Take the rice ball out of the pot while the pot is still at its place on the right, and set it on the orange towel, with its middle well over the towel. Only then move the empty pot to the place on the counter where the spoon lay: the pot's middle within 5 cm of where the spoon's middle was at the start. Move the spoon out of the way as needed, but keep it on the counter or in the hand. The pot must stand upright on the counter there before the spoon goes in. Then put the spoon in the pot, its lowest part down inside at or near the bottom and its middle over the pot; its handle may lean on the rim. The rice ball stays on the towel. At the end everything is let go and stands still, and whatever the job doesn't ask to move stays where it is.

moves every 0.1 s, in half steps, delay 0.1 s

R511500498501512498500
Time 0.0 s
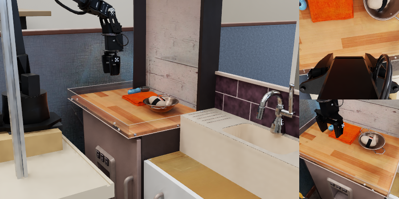C515 R470547503503600493458508591056

R513506492498524503500
R538504487501548503500
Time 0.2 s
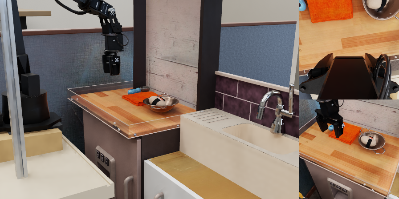C515 R471546503504600494464507593056

R556504482502566501500
R571510478503582502500
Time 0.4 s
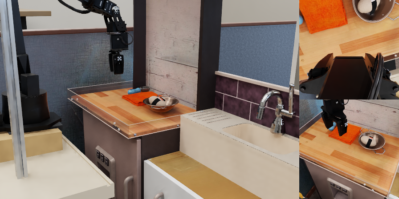C515 R478546502505600495485506599056

R578512478505592503500
R581528477505594503495
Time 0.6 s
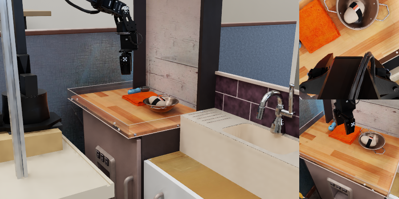C515 R486546500505600497516502599056

R581544477504592505495
R571560478503582507495
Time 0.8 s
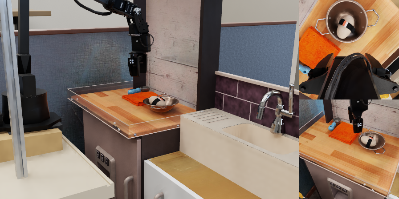C515 R495549498504600498546500589052

R564564480503574507500
R540556484503554507500
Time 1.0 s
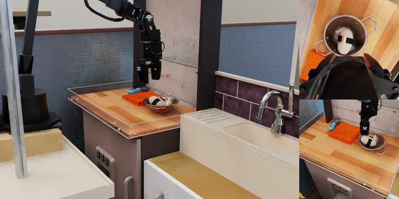C515 R502554497504600499567498574050

R523548487502534508500
R507530493500518507500
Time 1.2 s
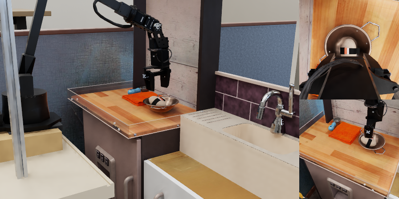C515 R505557496503600500574498568050

R498520496499508504500
R494512498499504504500
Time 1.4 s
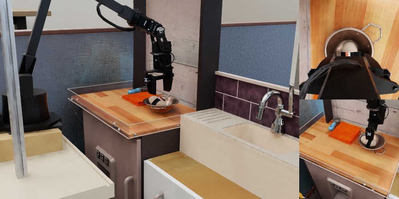C515 R506559495503600500576498565050

R492508497499504504500
R491510496498504506500
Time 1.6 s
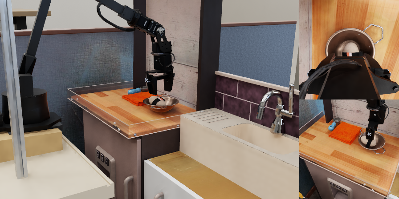C515 R506559495504600500576497565050

R491510496498504506500
R491510496498504506500
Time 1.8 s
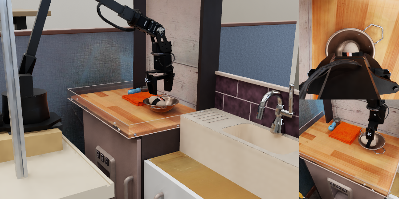C515 R506559495503600500577497564050

R492506497499504504500
R497504498
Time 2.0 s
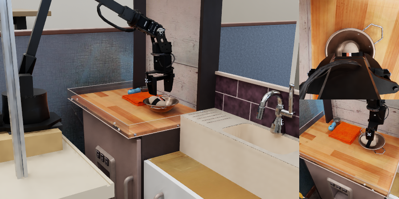C515 R506559495503600500577498564050

R497502501
hold
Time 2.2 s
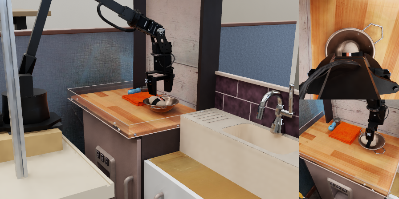C515 R506559495503600500577498563050

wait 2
R496512499
R494520498
R489534498
R489542498
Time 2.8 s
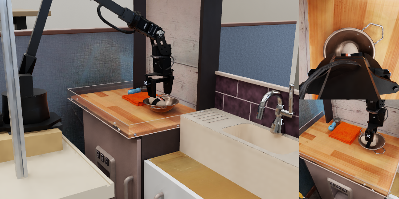C515 R506562495503600501578497563050

R493538500
R494532501
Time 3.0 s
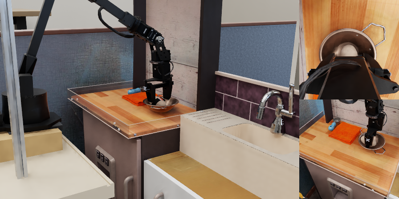C515 R505566495503600500578498563050

R497520501499498502492
R494512501499498502492
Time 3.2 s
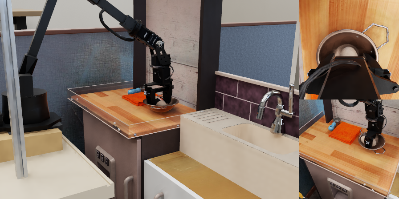C515 R505568495503600500578498563049

R496506502500498500460
R497504501500498500460
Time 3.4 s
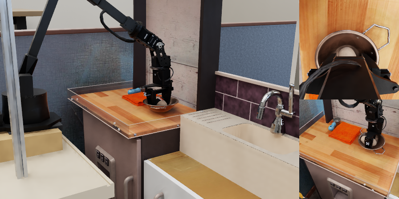C515 R505568495503600500578498563042

R496506499499500502460
R496504499499500502460
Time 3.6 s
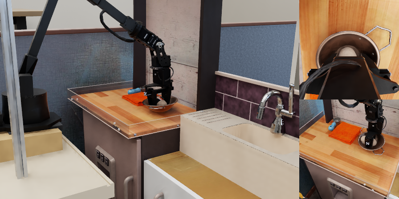C515 R505568495503600500578498563041

R496504499499498502460
R496482499
R497458501
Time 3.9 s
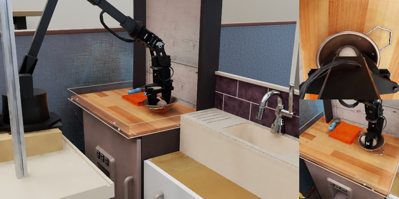C515 R505568495503600500578498563041

R501440503
R503432502502500497461
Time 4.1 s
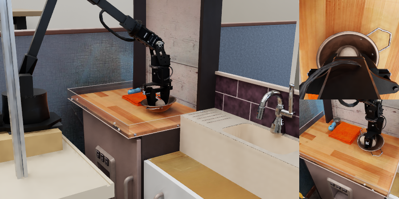C515 R503566494499600499578502562039

R508450503503500495462
R509472504503500495462
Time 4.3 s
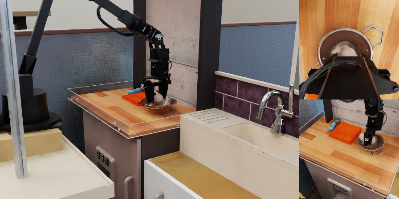C515 R503561494500600499578501563039

R507486504
R506486502
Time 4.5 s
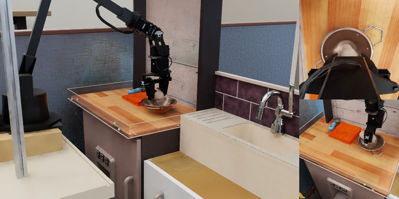C515 R504561494500600499578501562039

R505488503
R505488503
R505490503
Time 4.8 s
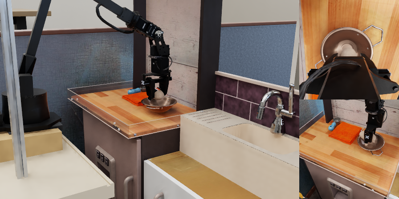C515 R504561494500600500578500562039

R503492502
R502496501
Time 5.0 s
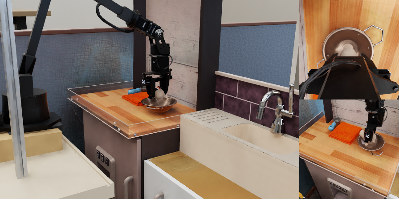C515 R504560495501600500578499562039

hold
hold
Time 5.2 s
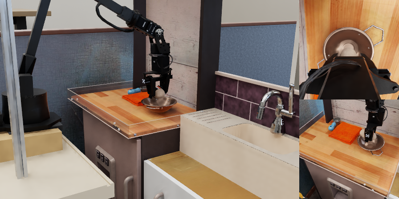C515 R504560495501600500578499562039

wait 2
R497500508500488500490
R494500516500476500490
R492500533501454498490
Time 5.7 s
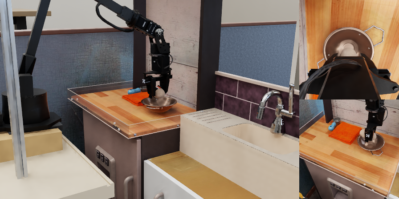C515 R504560495501600500574499567039

R486500549500434500490
R483502565500418500490
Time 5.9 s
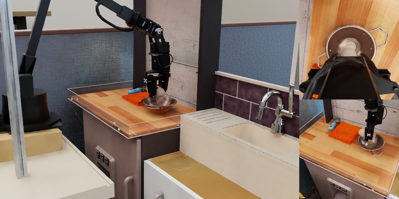C515 R503559499502600501557499582039

R478504572500410500490
R477504574498406499490
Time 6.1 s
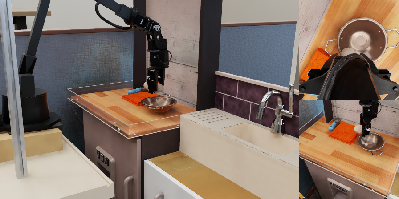C515 R502557506503600502529497596039

R477508574497404501490
R479520568497412501490
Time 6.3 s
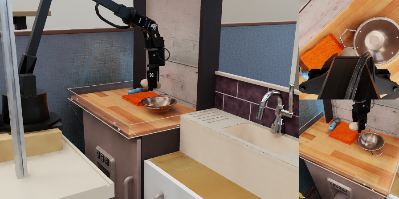C515 R500557514503600502495498600039

R480532561497422501490
R484544545496440502490
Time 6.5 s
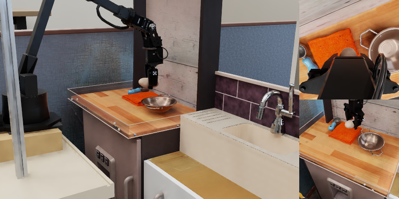C515 R498559520503600501467499595039

R488550533496458502490
R492546516497478501490
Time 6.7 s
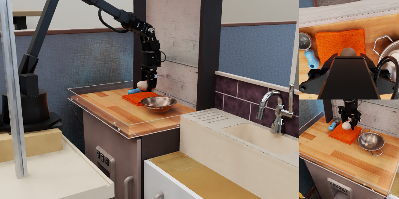C515 R496563523501600500454500589039

R496538507500490500490
R497526501
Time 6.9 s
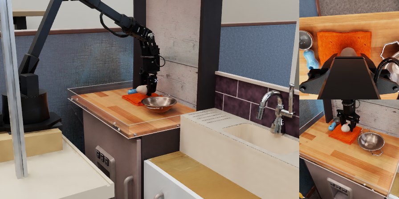C515 R496565524502600501451500587039

R497518498
R498514499497498501518
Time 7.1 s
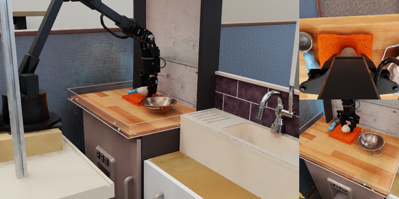C515 R497566524502600501450500587039

R496512499497498501518
R497510498497498501516
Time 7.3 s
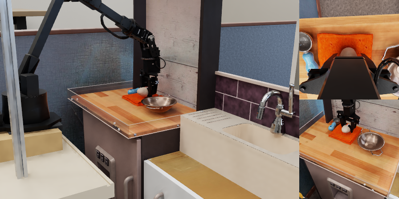C515 R497567524502600501450500587053

R496510499
R497510501
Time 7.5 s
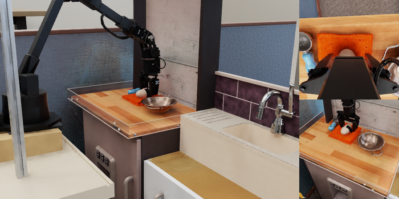C515 R497567524502600501450500587055

R497506501
R498504499
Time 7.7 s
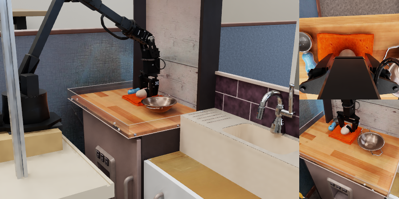C515 R496567525502600501450500587055

hold
hold
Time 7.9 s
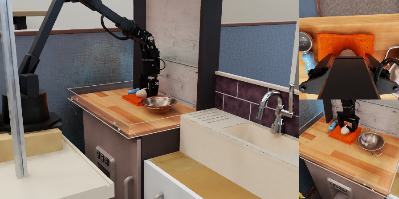C515 R496567525502600501450500587055

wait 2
R498474499
R500444500
R482426531508496491488
R464414560516490480488
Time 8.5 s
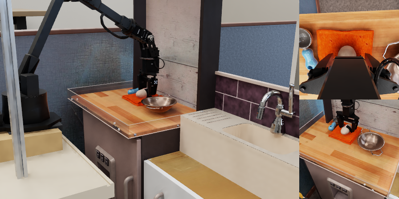C515 R495565524500600500450501587053

R446450584521484473477
R437494590520480470483
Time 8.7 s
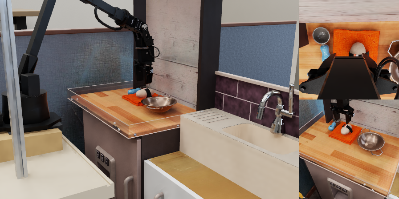C515 R491555534511599509446499584037

R455526552508486484491
R476538515499494497500
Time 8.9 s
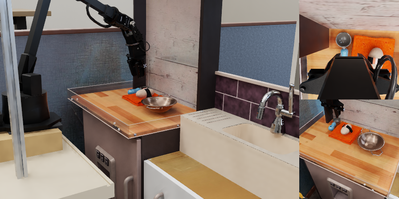C515 R486556540517598514442499581029

R494536501
R502536494
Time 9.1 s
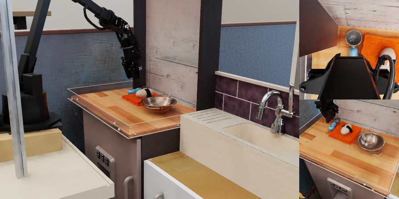C515 R484560542517597514440499580029

R503520495
R503510495
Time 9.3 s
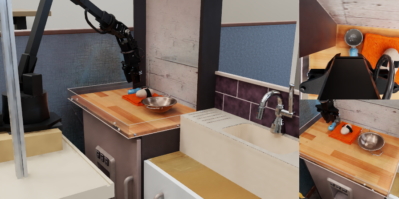C515 R484562542517597514440499580029

R503504495
R503502495
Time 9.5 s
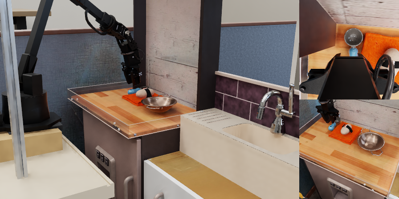C515 R484563542517597514440499580029

R505500496
R505500496
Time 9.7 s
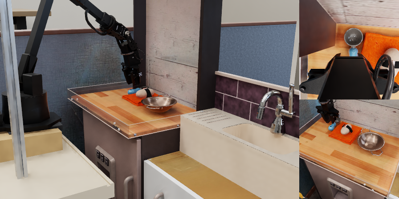C515 R484563542517598514440499580029

R505500496
R502500497
hold
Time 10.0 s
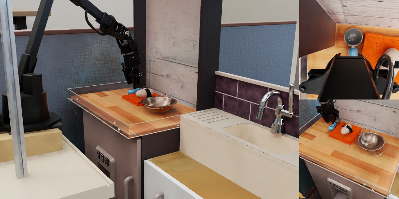C515 R484563542517597514440499580029

R510508499
R516514501
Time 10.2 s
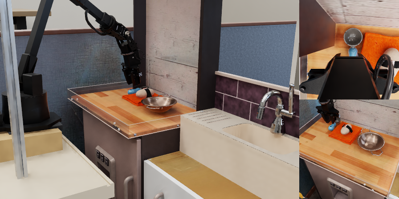C515 R484564542517598514440499580029

R518522502
R519524503
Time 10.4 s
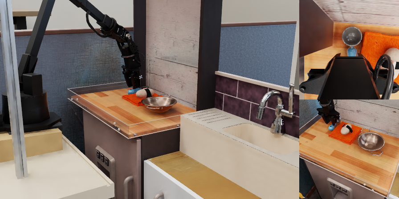C515 R485567541516598512441500581029

R516520506
R511516505
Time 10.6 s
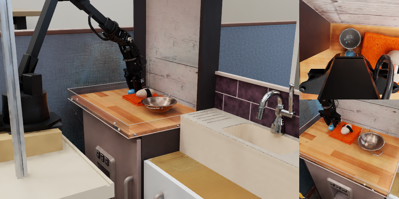C515 R486569541516598512441500581029

R507510504
R507502504
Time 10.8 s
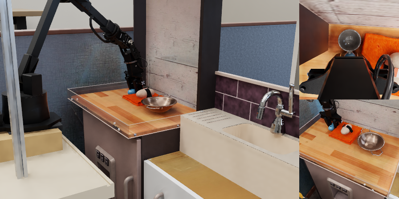C515 R486571541517598512441500581029

R506500502501498498472
R506498502501498498472
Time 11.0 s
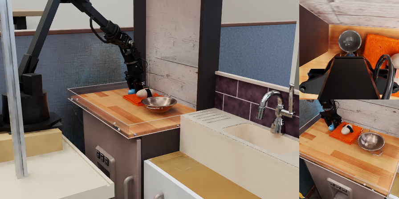C515 R486571542517598512441500581024

R506496502501498498481
R506496502501500498481
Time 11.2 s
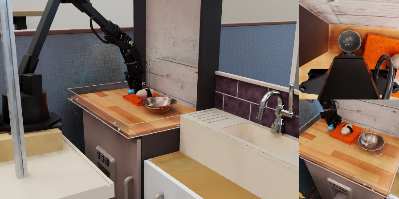C515 R486571542517598512441500581020

R506496502501500498481
R503480502
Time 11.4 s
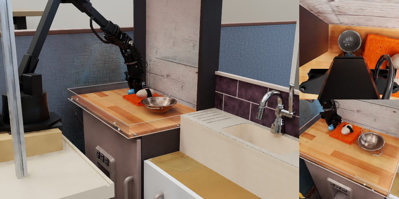C515 R486571541517598512441500581020

R503464502
R502454504
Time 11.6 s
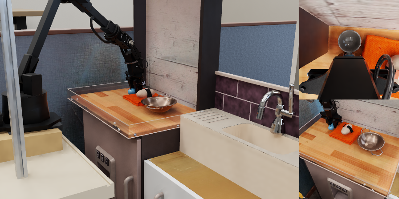C515 R487570542517598512441500581020

R502448504
R502460504
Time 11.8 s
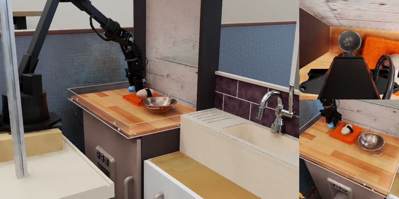C515 R487567542517598512441500581020

R501480503
R500492500
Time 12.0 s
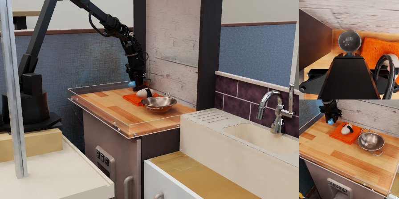C515 R487564542518598513441500581020

R500494500
R498494499
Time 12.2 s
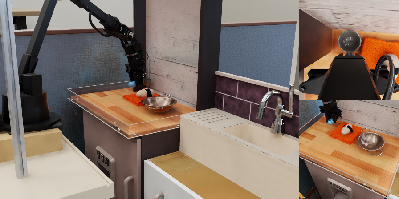C515 R487564542518598513441500581020

R498494499
R500494500
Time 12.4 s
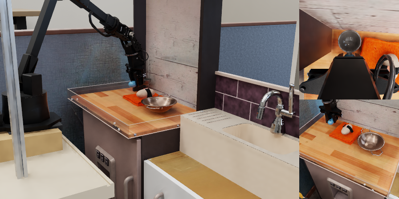C515 R487564542518598513441500581020

hold
hold
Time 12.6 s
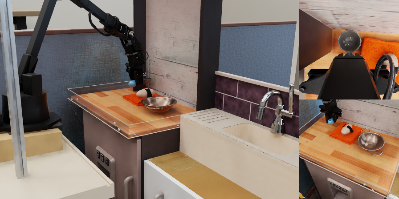C515 R487564542518598513441500581020

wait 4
R483500482499484502490
R466500460499470502490
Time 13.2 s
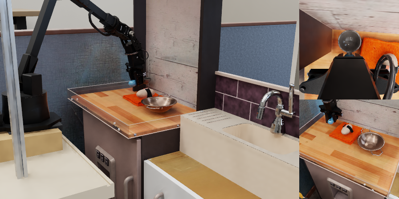C515 R487563541518598513436502577020

R443500428501454503490
R423502407501438503490
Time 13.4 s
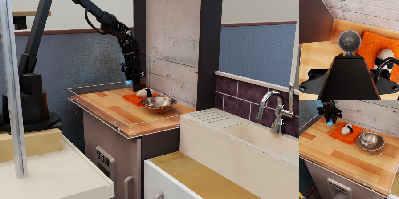C515 R481563535514598514424502565020

R419508398502436501490
R423518403503440499490
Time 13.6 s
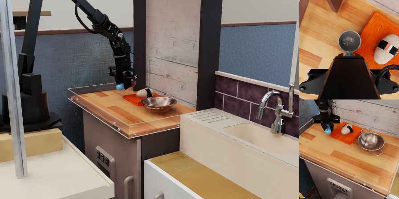C515 R474564527511598516412501548020

R448528434503462499490
R471532461503482499490
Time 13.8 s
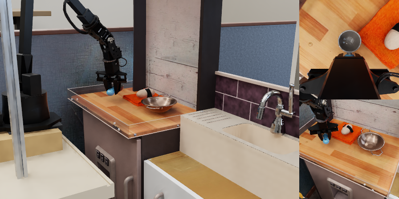C515 R466567517507598519404501527020

R490530483
R494526491
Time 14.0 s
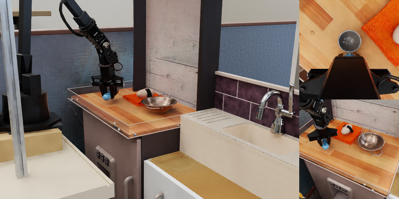C515 R465569516507597521403502523020

R498518496
R497516493
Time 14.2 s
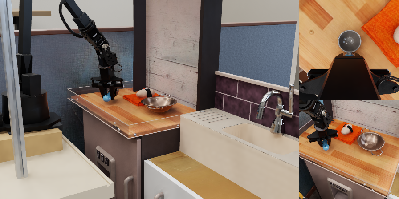C515 R465569516508597522403503524020

R498512496498502503517
R498510496498502503517
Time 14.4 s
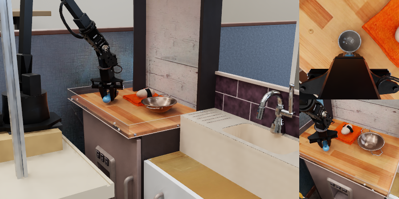C515 R465570516508597522403502524021

R498508496499502502514
R498506496
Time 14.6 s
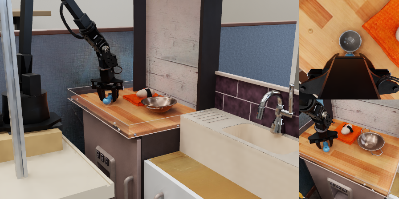C515 R465570516508597522403502524035

R497506498
R497506498
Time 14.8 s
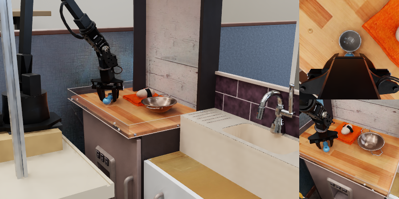C515 R465570516508597522403502524035

R497506498
R497504498
hold
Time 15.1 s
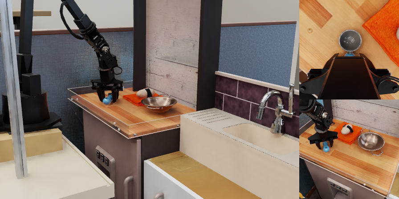C515 R465571516507597521403502524035

hold
hold
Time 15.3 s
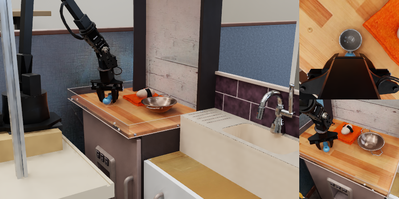C515 R465571516507597521403502524035

R500468493
R499438487
R537414462488498475500
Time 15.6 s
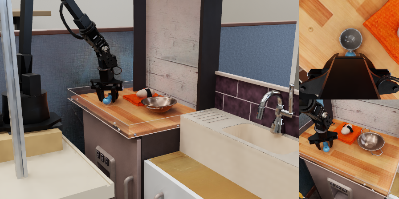C515 R464567514505598521403500525035

R578406442476496450500
R606442432468498437494
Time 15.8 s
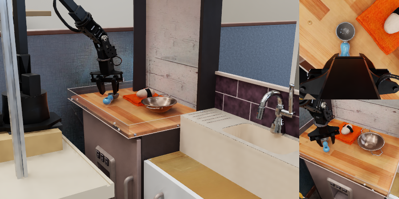C515 R470560507520597510404517521035

R624480434463498429494
R585508456475498452495
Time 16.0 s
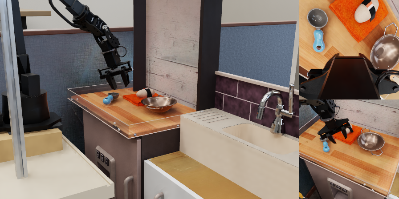C515 R483556500545589498412545518030

R544528474484500477500
R517526490494500491500
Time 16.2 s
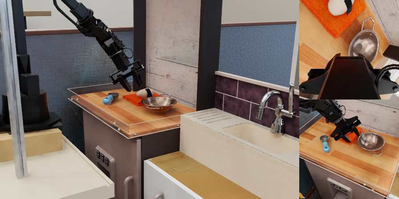C515 R488558498554584494417554515029

R503524495
R501512498
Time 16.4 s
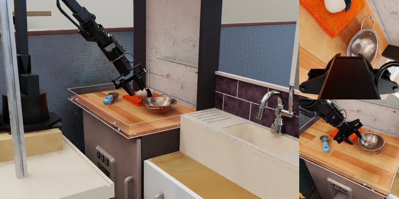C515 R489560498554584493417554515029

R502506497
hold
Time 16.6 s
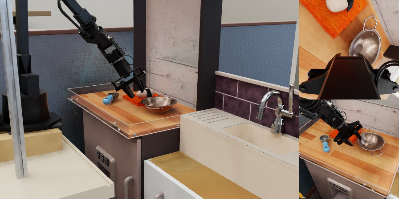C515 R489561498554584493417554515029

hold
hold
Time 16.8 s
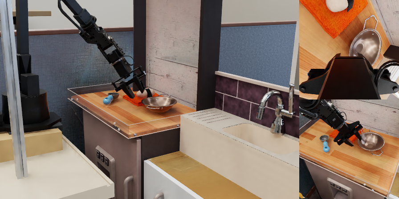C515 R489561498554584493417554515029

hold
hold
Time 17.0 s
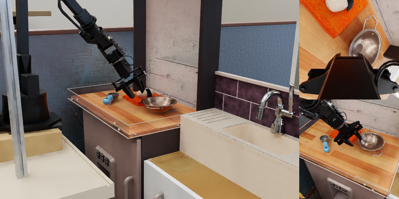C515 R489561497554584493417554514029

hold
hold
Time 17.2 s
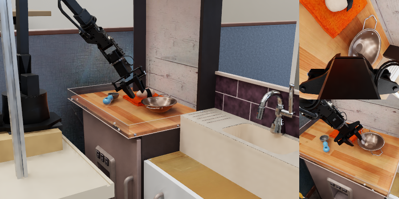C515 R489561497554584493417554514029

R507508500
R513514499
R518522498
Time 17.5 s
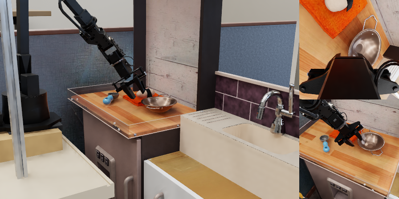C515 R490563497554584493417554514029

R524524500
R520524499
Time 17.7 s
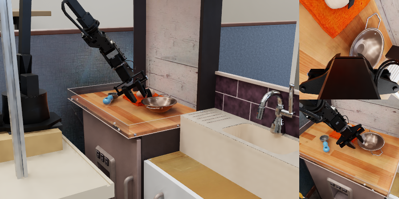C515 R491566496553584492417554513029

R519518501
R513508502
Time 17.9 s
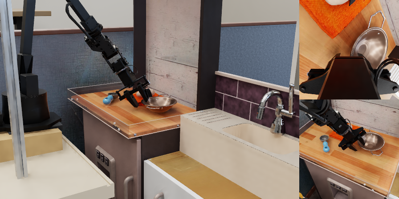C515 R492568496553584492417553514029

R511502502
R508496506501500498471
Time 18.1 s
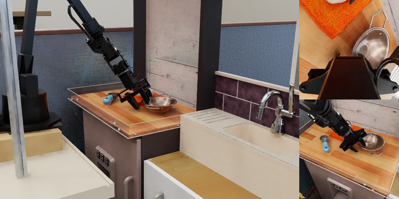C515 R493569496553585491417553514029

R508494506501500498471
R507494504501500498485
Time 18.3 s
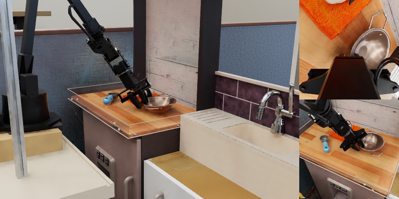C515 R494568496554584492417555514007

R502498504500500500494
R501500503500500500494
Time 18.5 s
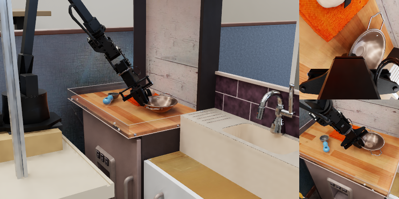C515 R494568496554584492417555514007

R500500500500500500494
R498472499
R500444500
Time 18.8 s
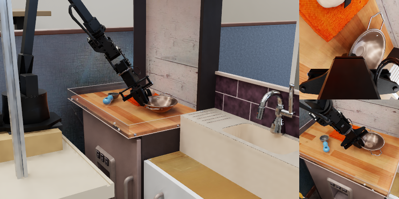C515 R494568497553585493416553512007

R502426504
R507414507504500493494
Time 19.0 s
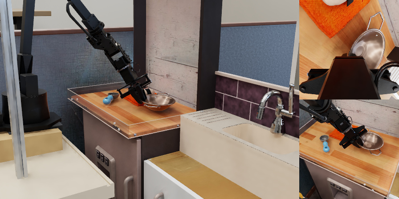C515 R493565496551586491415552512007

R508440506504500493494
R507468504503500495494
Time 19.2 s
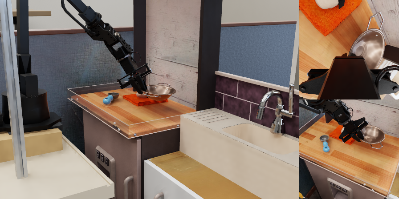C515 R493557497553585492416553512007

R504488501
R505488503
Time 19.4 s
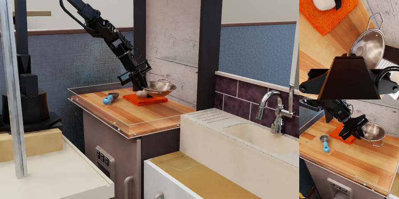C515 R493557496552585492416553512007

R505488503
R506488502
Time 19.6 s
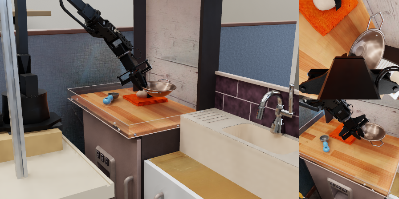C515 R493556497552585492416553512007

R504492501
R503494499
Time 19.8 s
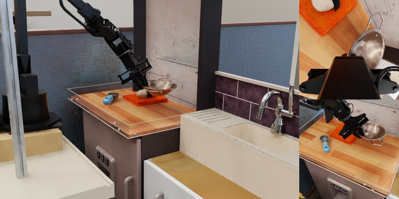C515 R493556497553585492416553512007

hold
hold
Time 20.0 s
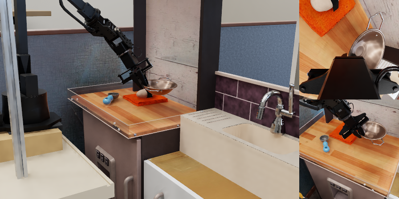C515 R494555497553584493417554512007

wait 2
R484498513500496500494
R469494525500490500494
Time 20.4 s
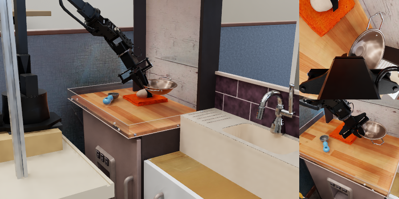C515 R494555497553584492417554513007

R439492548502478501494
R411492571501470503494
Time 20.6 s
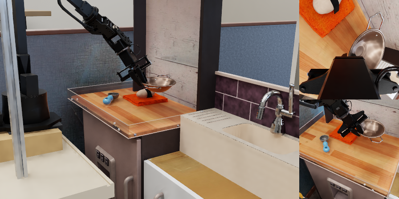C515 R490553500555584496417555509007

R400500592501462503494
R398508605501458503494
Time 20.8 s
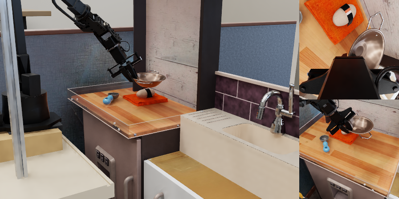C515 R481552509554584502416554500007

R414528613499458502494
R432546616498462499494
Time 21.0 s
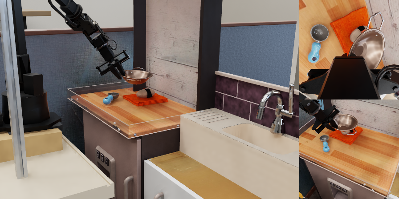C515 R472553518552585510416553491007

R458558595497470498494
R473560573496476499494
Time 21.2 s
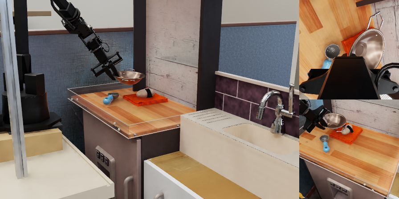C515 R469558528552584513418554482007

R486550539497488501494
R492542516
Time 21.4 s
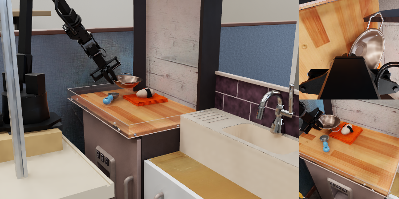C515 R468562532552584515419554478007

R492526504
R493518503
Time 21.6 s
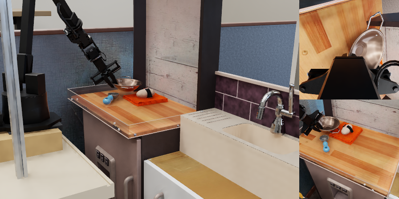C515 R468564533552584515419554479007

R492512502
R492510502
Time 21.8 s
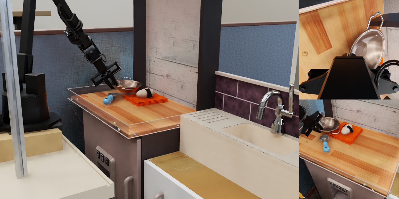C515 R468565533552584515419554479007

R492508502
R492508502
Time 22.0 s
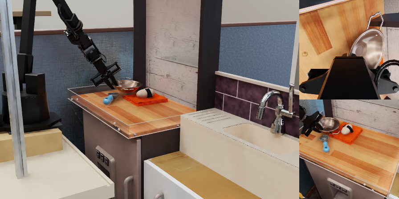C515 R468565533552584515419554479007

R492508502
R494508498
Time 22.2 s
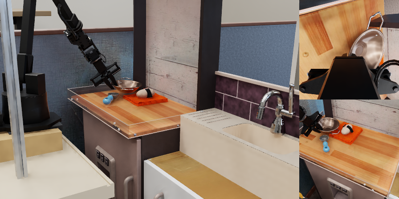C515 R468565533552584515419554478007

R496504499
hold
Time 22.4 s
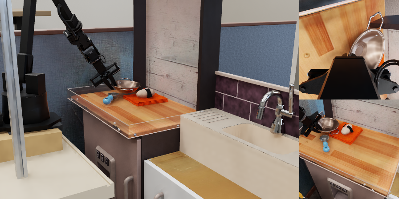C515 R467565534552584516419554478007

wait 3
R504502505500498500494
R503506509500496500494
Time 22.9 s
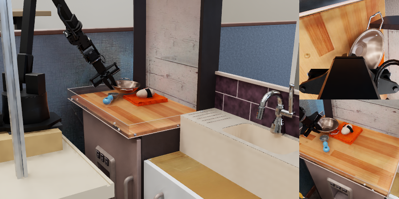C515 R467566534552584516419554478007

R505508511
R506508509500496500494
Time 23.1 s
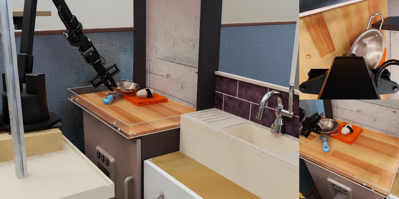C515 R467567534551584515419553477007

R506506509
R505506503
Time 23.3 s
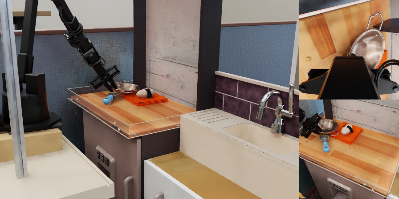C515 R467568535551584516419553475007

R503504502
R503502502
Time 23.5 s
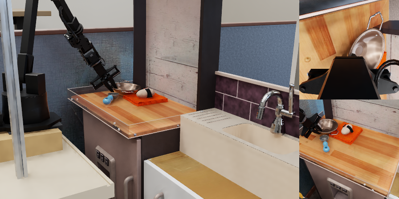C515 R467568535551584517420554474007

R503502502
R503504499
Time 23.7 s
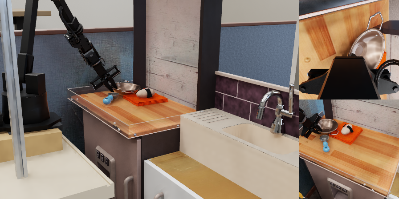C515 R467568535551584517420554475007

R503502499
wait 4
R503502499
R504502501
hold
R502502501
R502502501500500500526
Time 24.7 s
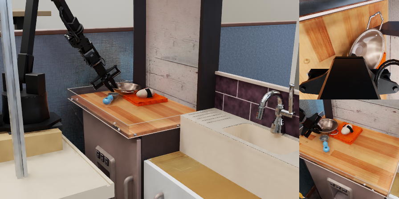C515 R467568536551584518420554475007

R502502501500500500526
R503500499500500500520
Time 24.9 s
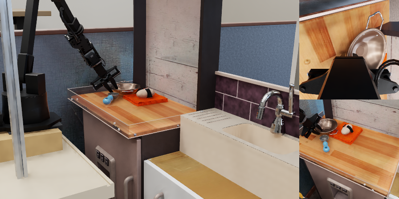C515 R467569535551584517420554474020

R503494502
R503494502
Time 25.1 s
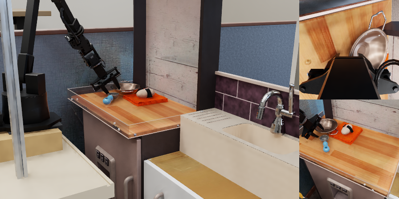C515 R467569535551585517420553474031

R503494499
R502496501
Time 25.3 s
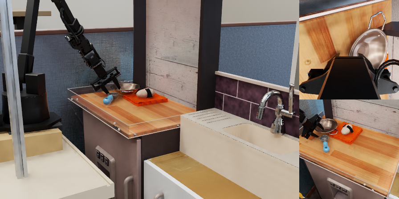C515 R467569536551585517420553474031

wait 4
R489482495
R478464493
R472452481504506508500
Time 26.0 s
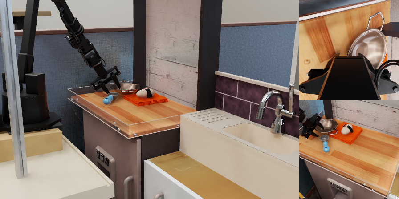C515 R467566536551584518420554475031

R470450470509512516500
R481478442519534539500
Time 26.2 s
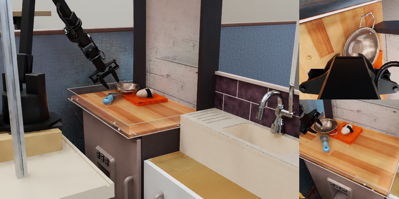C515 R465561534547586519416550480031

R497502418527552559500
R515516406521562562500
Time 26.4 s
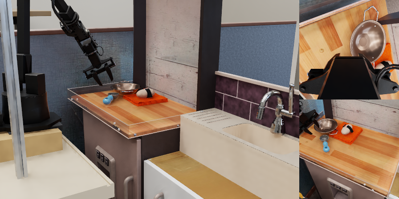C515 R462560529535592520408537491031

R521518408515566561500
R515516438508544539505
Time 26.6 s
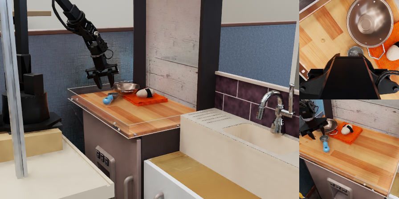C515 R464562520515596524402510518031

R510516461502524518505
R500512483499508509500
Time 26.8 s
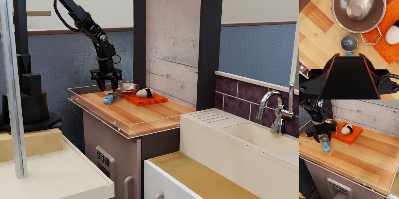C515 R466563517512597524404505526034

R495510489497502505500
R494506494
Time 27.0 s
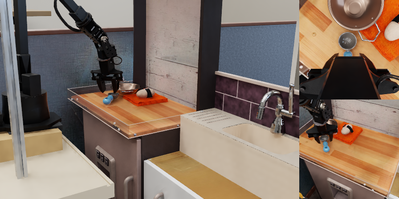C515 R466563516511597524404504528036

R494506494
R493504496
R495504497
R496504495
R497502498
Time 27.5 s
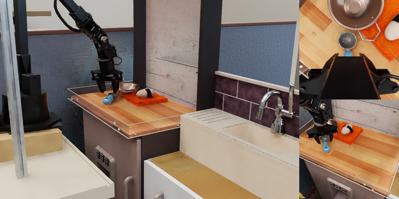C515 R466563515510597523404504528036

hold
hold
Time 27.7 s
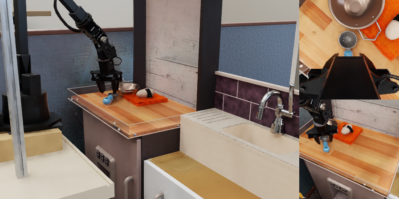C515 R466563515510597523404503528036

hold
R499508502
R498516503
R497526508
R497532508
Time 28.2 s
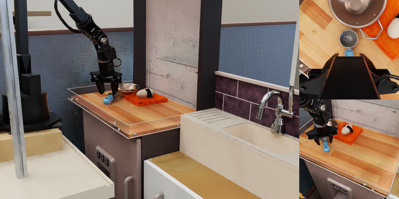C515 R465566515509597522404502529036

R498530506
R498526506
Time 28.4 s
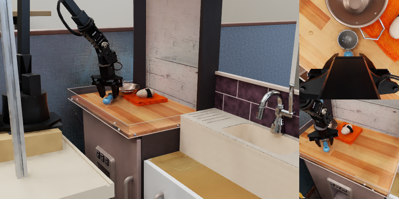C515 R466568515509597522405502530036

R497516505
R497510505
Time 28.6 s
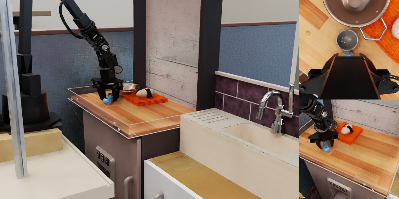C515 R466570515509597522405502530036

R498504506501498498464
R498504503501498498464
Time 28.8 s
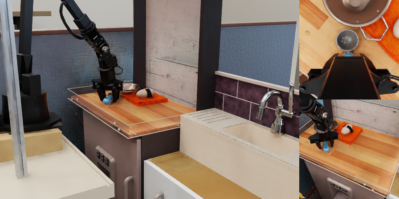C515 R466570516509597522405502530023

R498502503501498498478
R498500503500498500480
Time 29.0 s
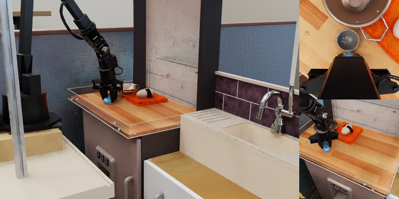C515 R466570516509597522405502530020

R498502503500498500480
R498502503500498500480
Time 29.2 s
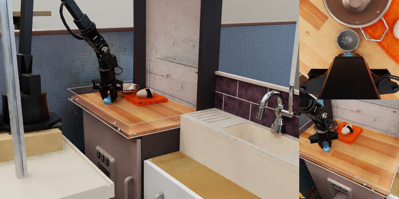C515 R466570516509597522405502530020

R498472496
R497444491
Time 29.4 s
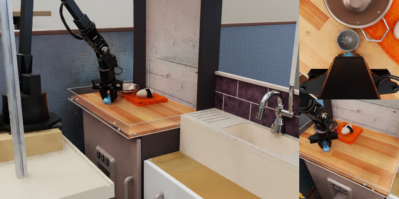C515 R466570516509597522404502529020

R498426489
R504418491503502495490
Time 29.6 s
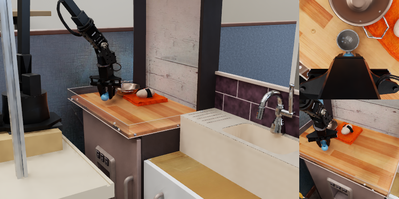C515 R464564514506597521404500528020

R506446494
R509474501505502496490
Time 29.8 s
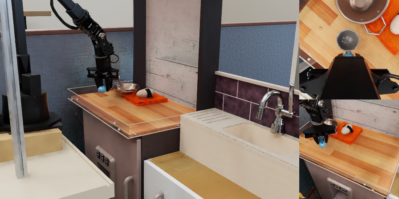C515 R463559513507597522404500528020

R509488501
R507490500
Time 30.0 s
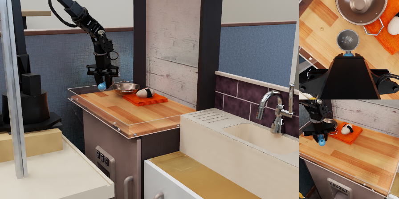C515 R463559514507597522404501528020

R509490501
R509492501
R507494500
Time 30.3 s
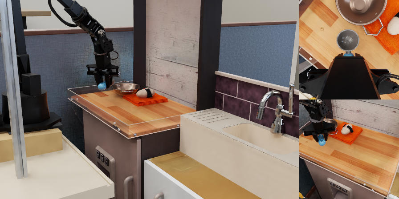C515 R463559514507597522404501528020

R503496499
R503496499
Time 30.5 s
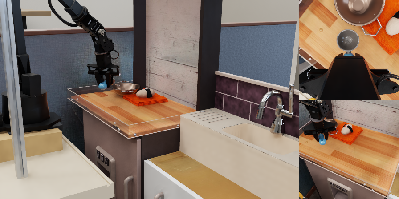C515 R463558514508597522404501528020

hold
hold
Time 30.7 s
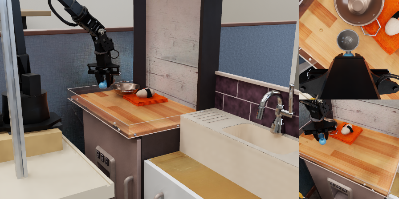C515 R464558514508597523404501529020

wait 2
R510500514491484496490
R520500528483468493490
R537502556471440490490
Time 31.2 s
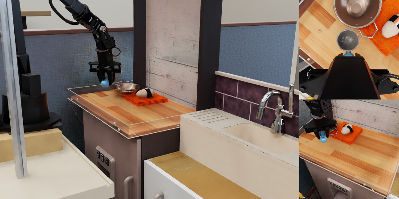C515 R466556515509597521403504524020

R543512572458420491490
R547520585456414494490
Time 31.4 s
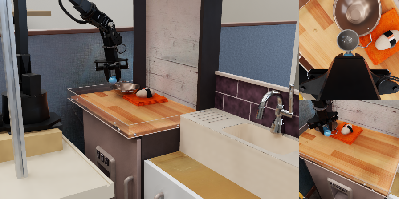C515 R472555521511599508401511493020

R542532581455416499490
R529544561466438501490
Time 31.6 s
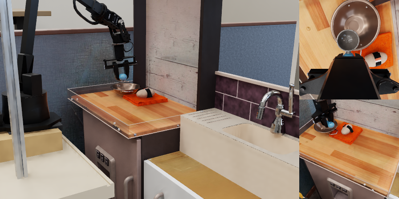C515 R477557529512599495408509462020

R517554543476460503490
R504548519485480504490
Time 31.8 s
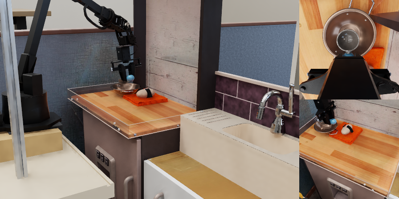C515 R480561533513599489414505449020

R497540508493492503490
R493526503
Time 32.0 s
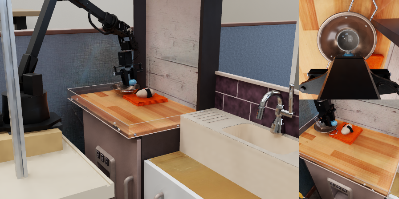C515 R480564533512598487415503447020

R493516503
R493512500497496501514
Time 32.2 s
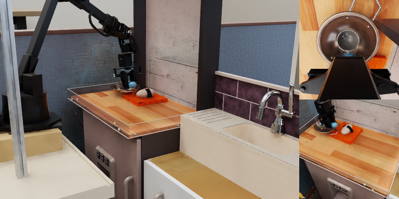C515 R480565533511598486415502447020

R493510500497496501510
R493510500497496501509
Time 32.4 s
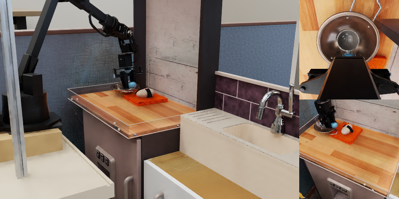C515 R480565533511598486415502447030

R493510503
R493510503
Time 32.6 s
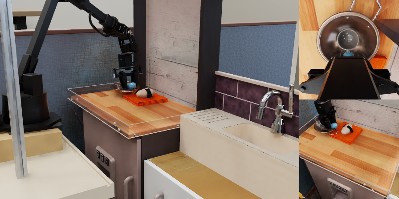C515 R480565533511598486415502447030

R494508501
R497504501
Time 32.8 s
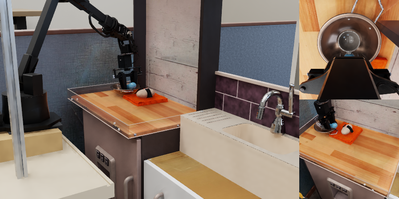C515 R479566533511598485416502446030

hold
hold
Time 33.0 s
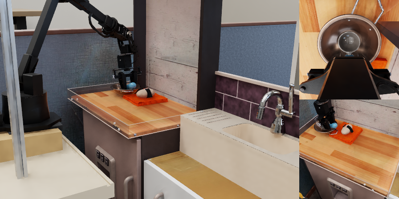C515 R479566533511598485416502446030

hold
R500470500
R500438500
R490412472508520498507
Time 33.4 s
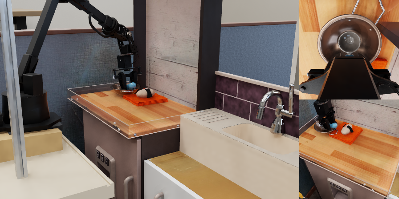C515 R479564533510598483416499445030

R481392446518540498507
R466424400523566501517
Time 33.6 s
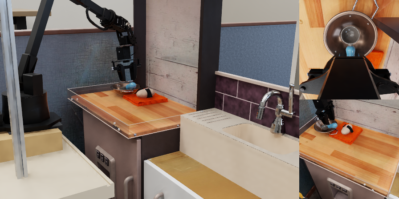C515 R478556531512598487414504450034

R460466369527586506513
R467488377520576509514
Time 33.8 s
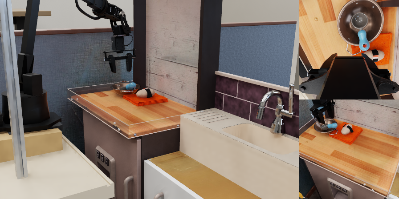C515 R472550518505600493402504479048

R475488404517560507508
R490490450511534502505
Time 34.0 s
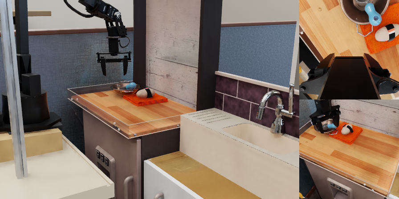C515 R470550510503600497400502495053

R499494480504514501500
R501496496502506501500
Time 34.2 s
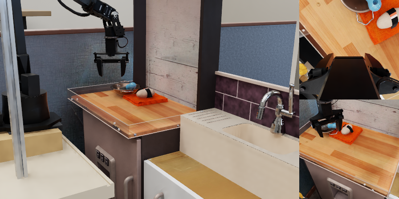C515 R469549506502600499400502502055

R499498497502506501500
R499498497502506501500
R499498497502506501500
hold
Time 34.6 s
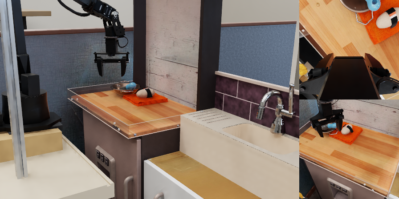C515 R469549506502600499400502504055

hold
hold
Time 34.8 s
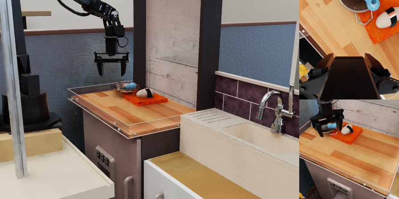C515 R469549506502600500400502504055

hold
hold
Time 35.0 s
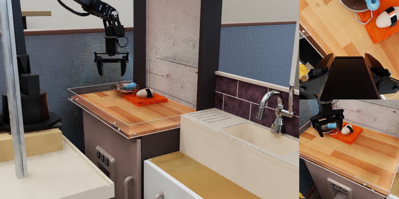C515 R469549506502600500400502505055

hold
hold
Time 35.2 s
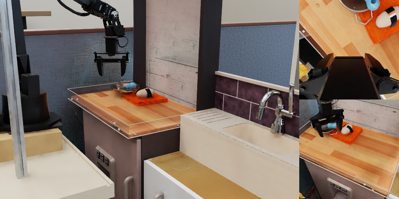C515 R469549506502600500400502505055

hold
hold
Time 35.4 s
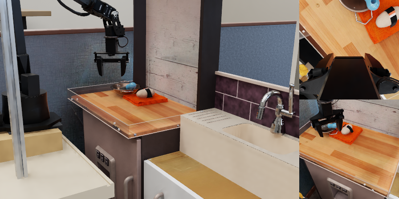C515 R469549506502600500400502505055

hold
hold
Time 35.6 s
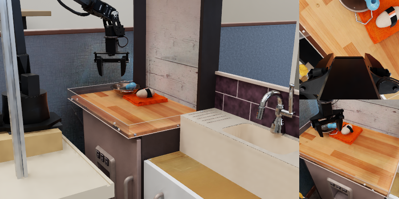C515 R469549506502600500400502505055

hold
hold
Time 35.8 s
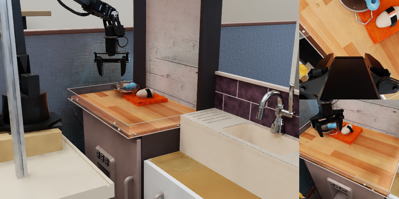C515 R469549506502600500400502505055

hold
hold
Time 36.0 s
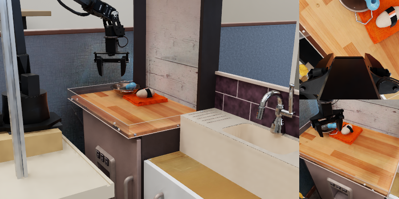C515 R469549506502600500400502505055

done
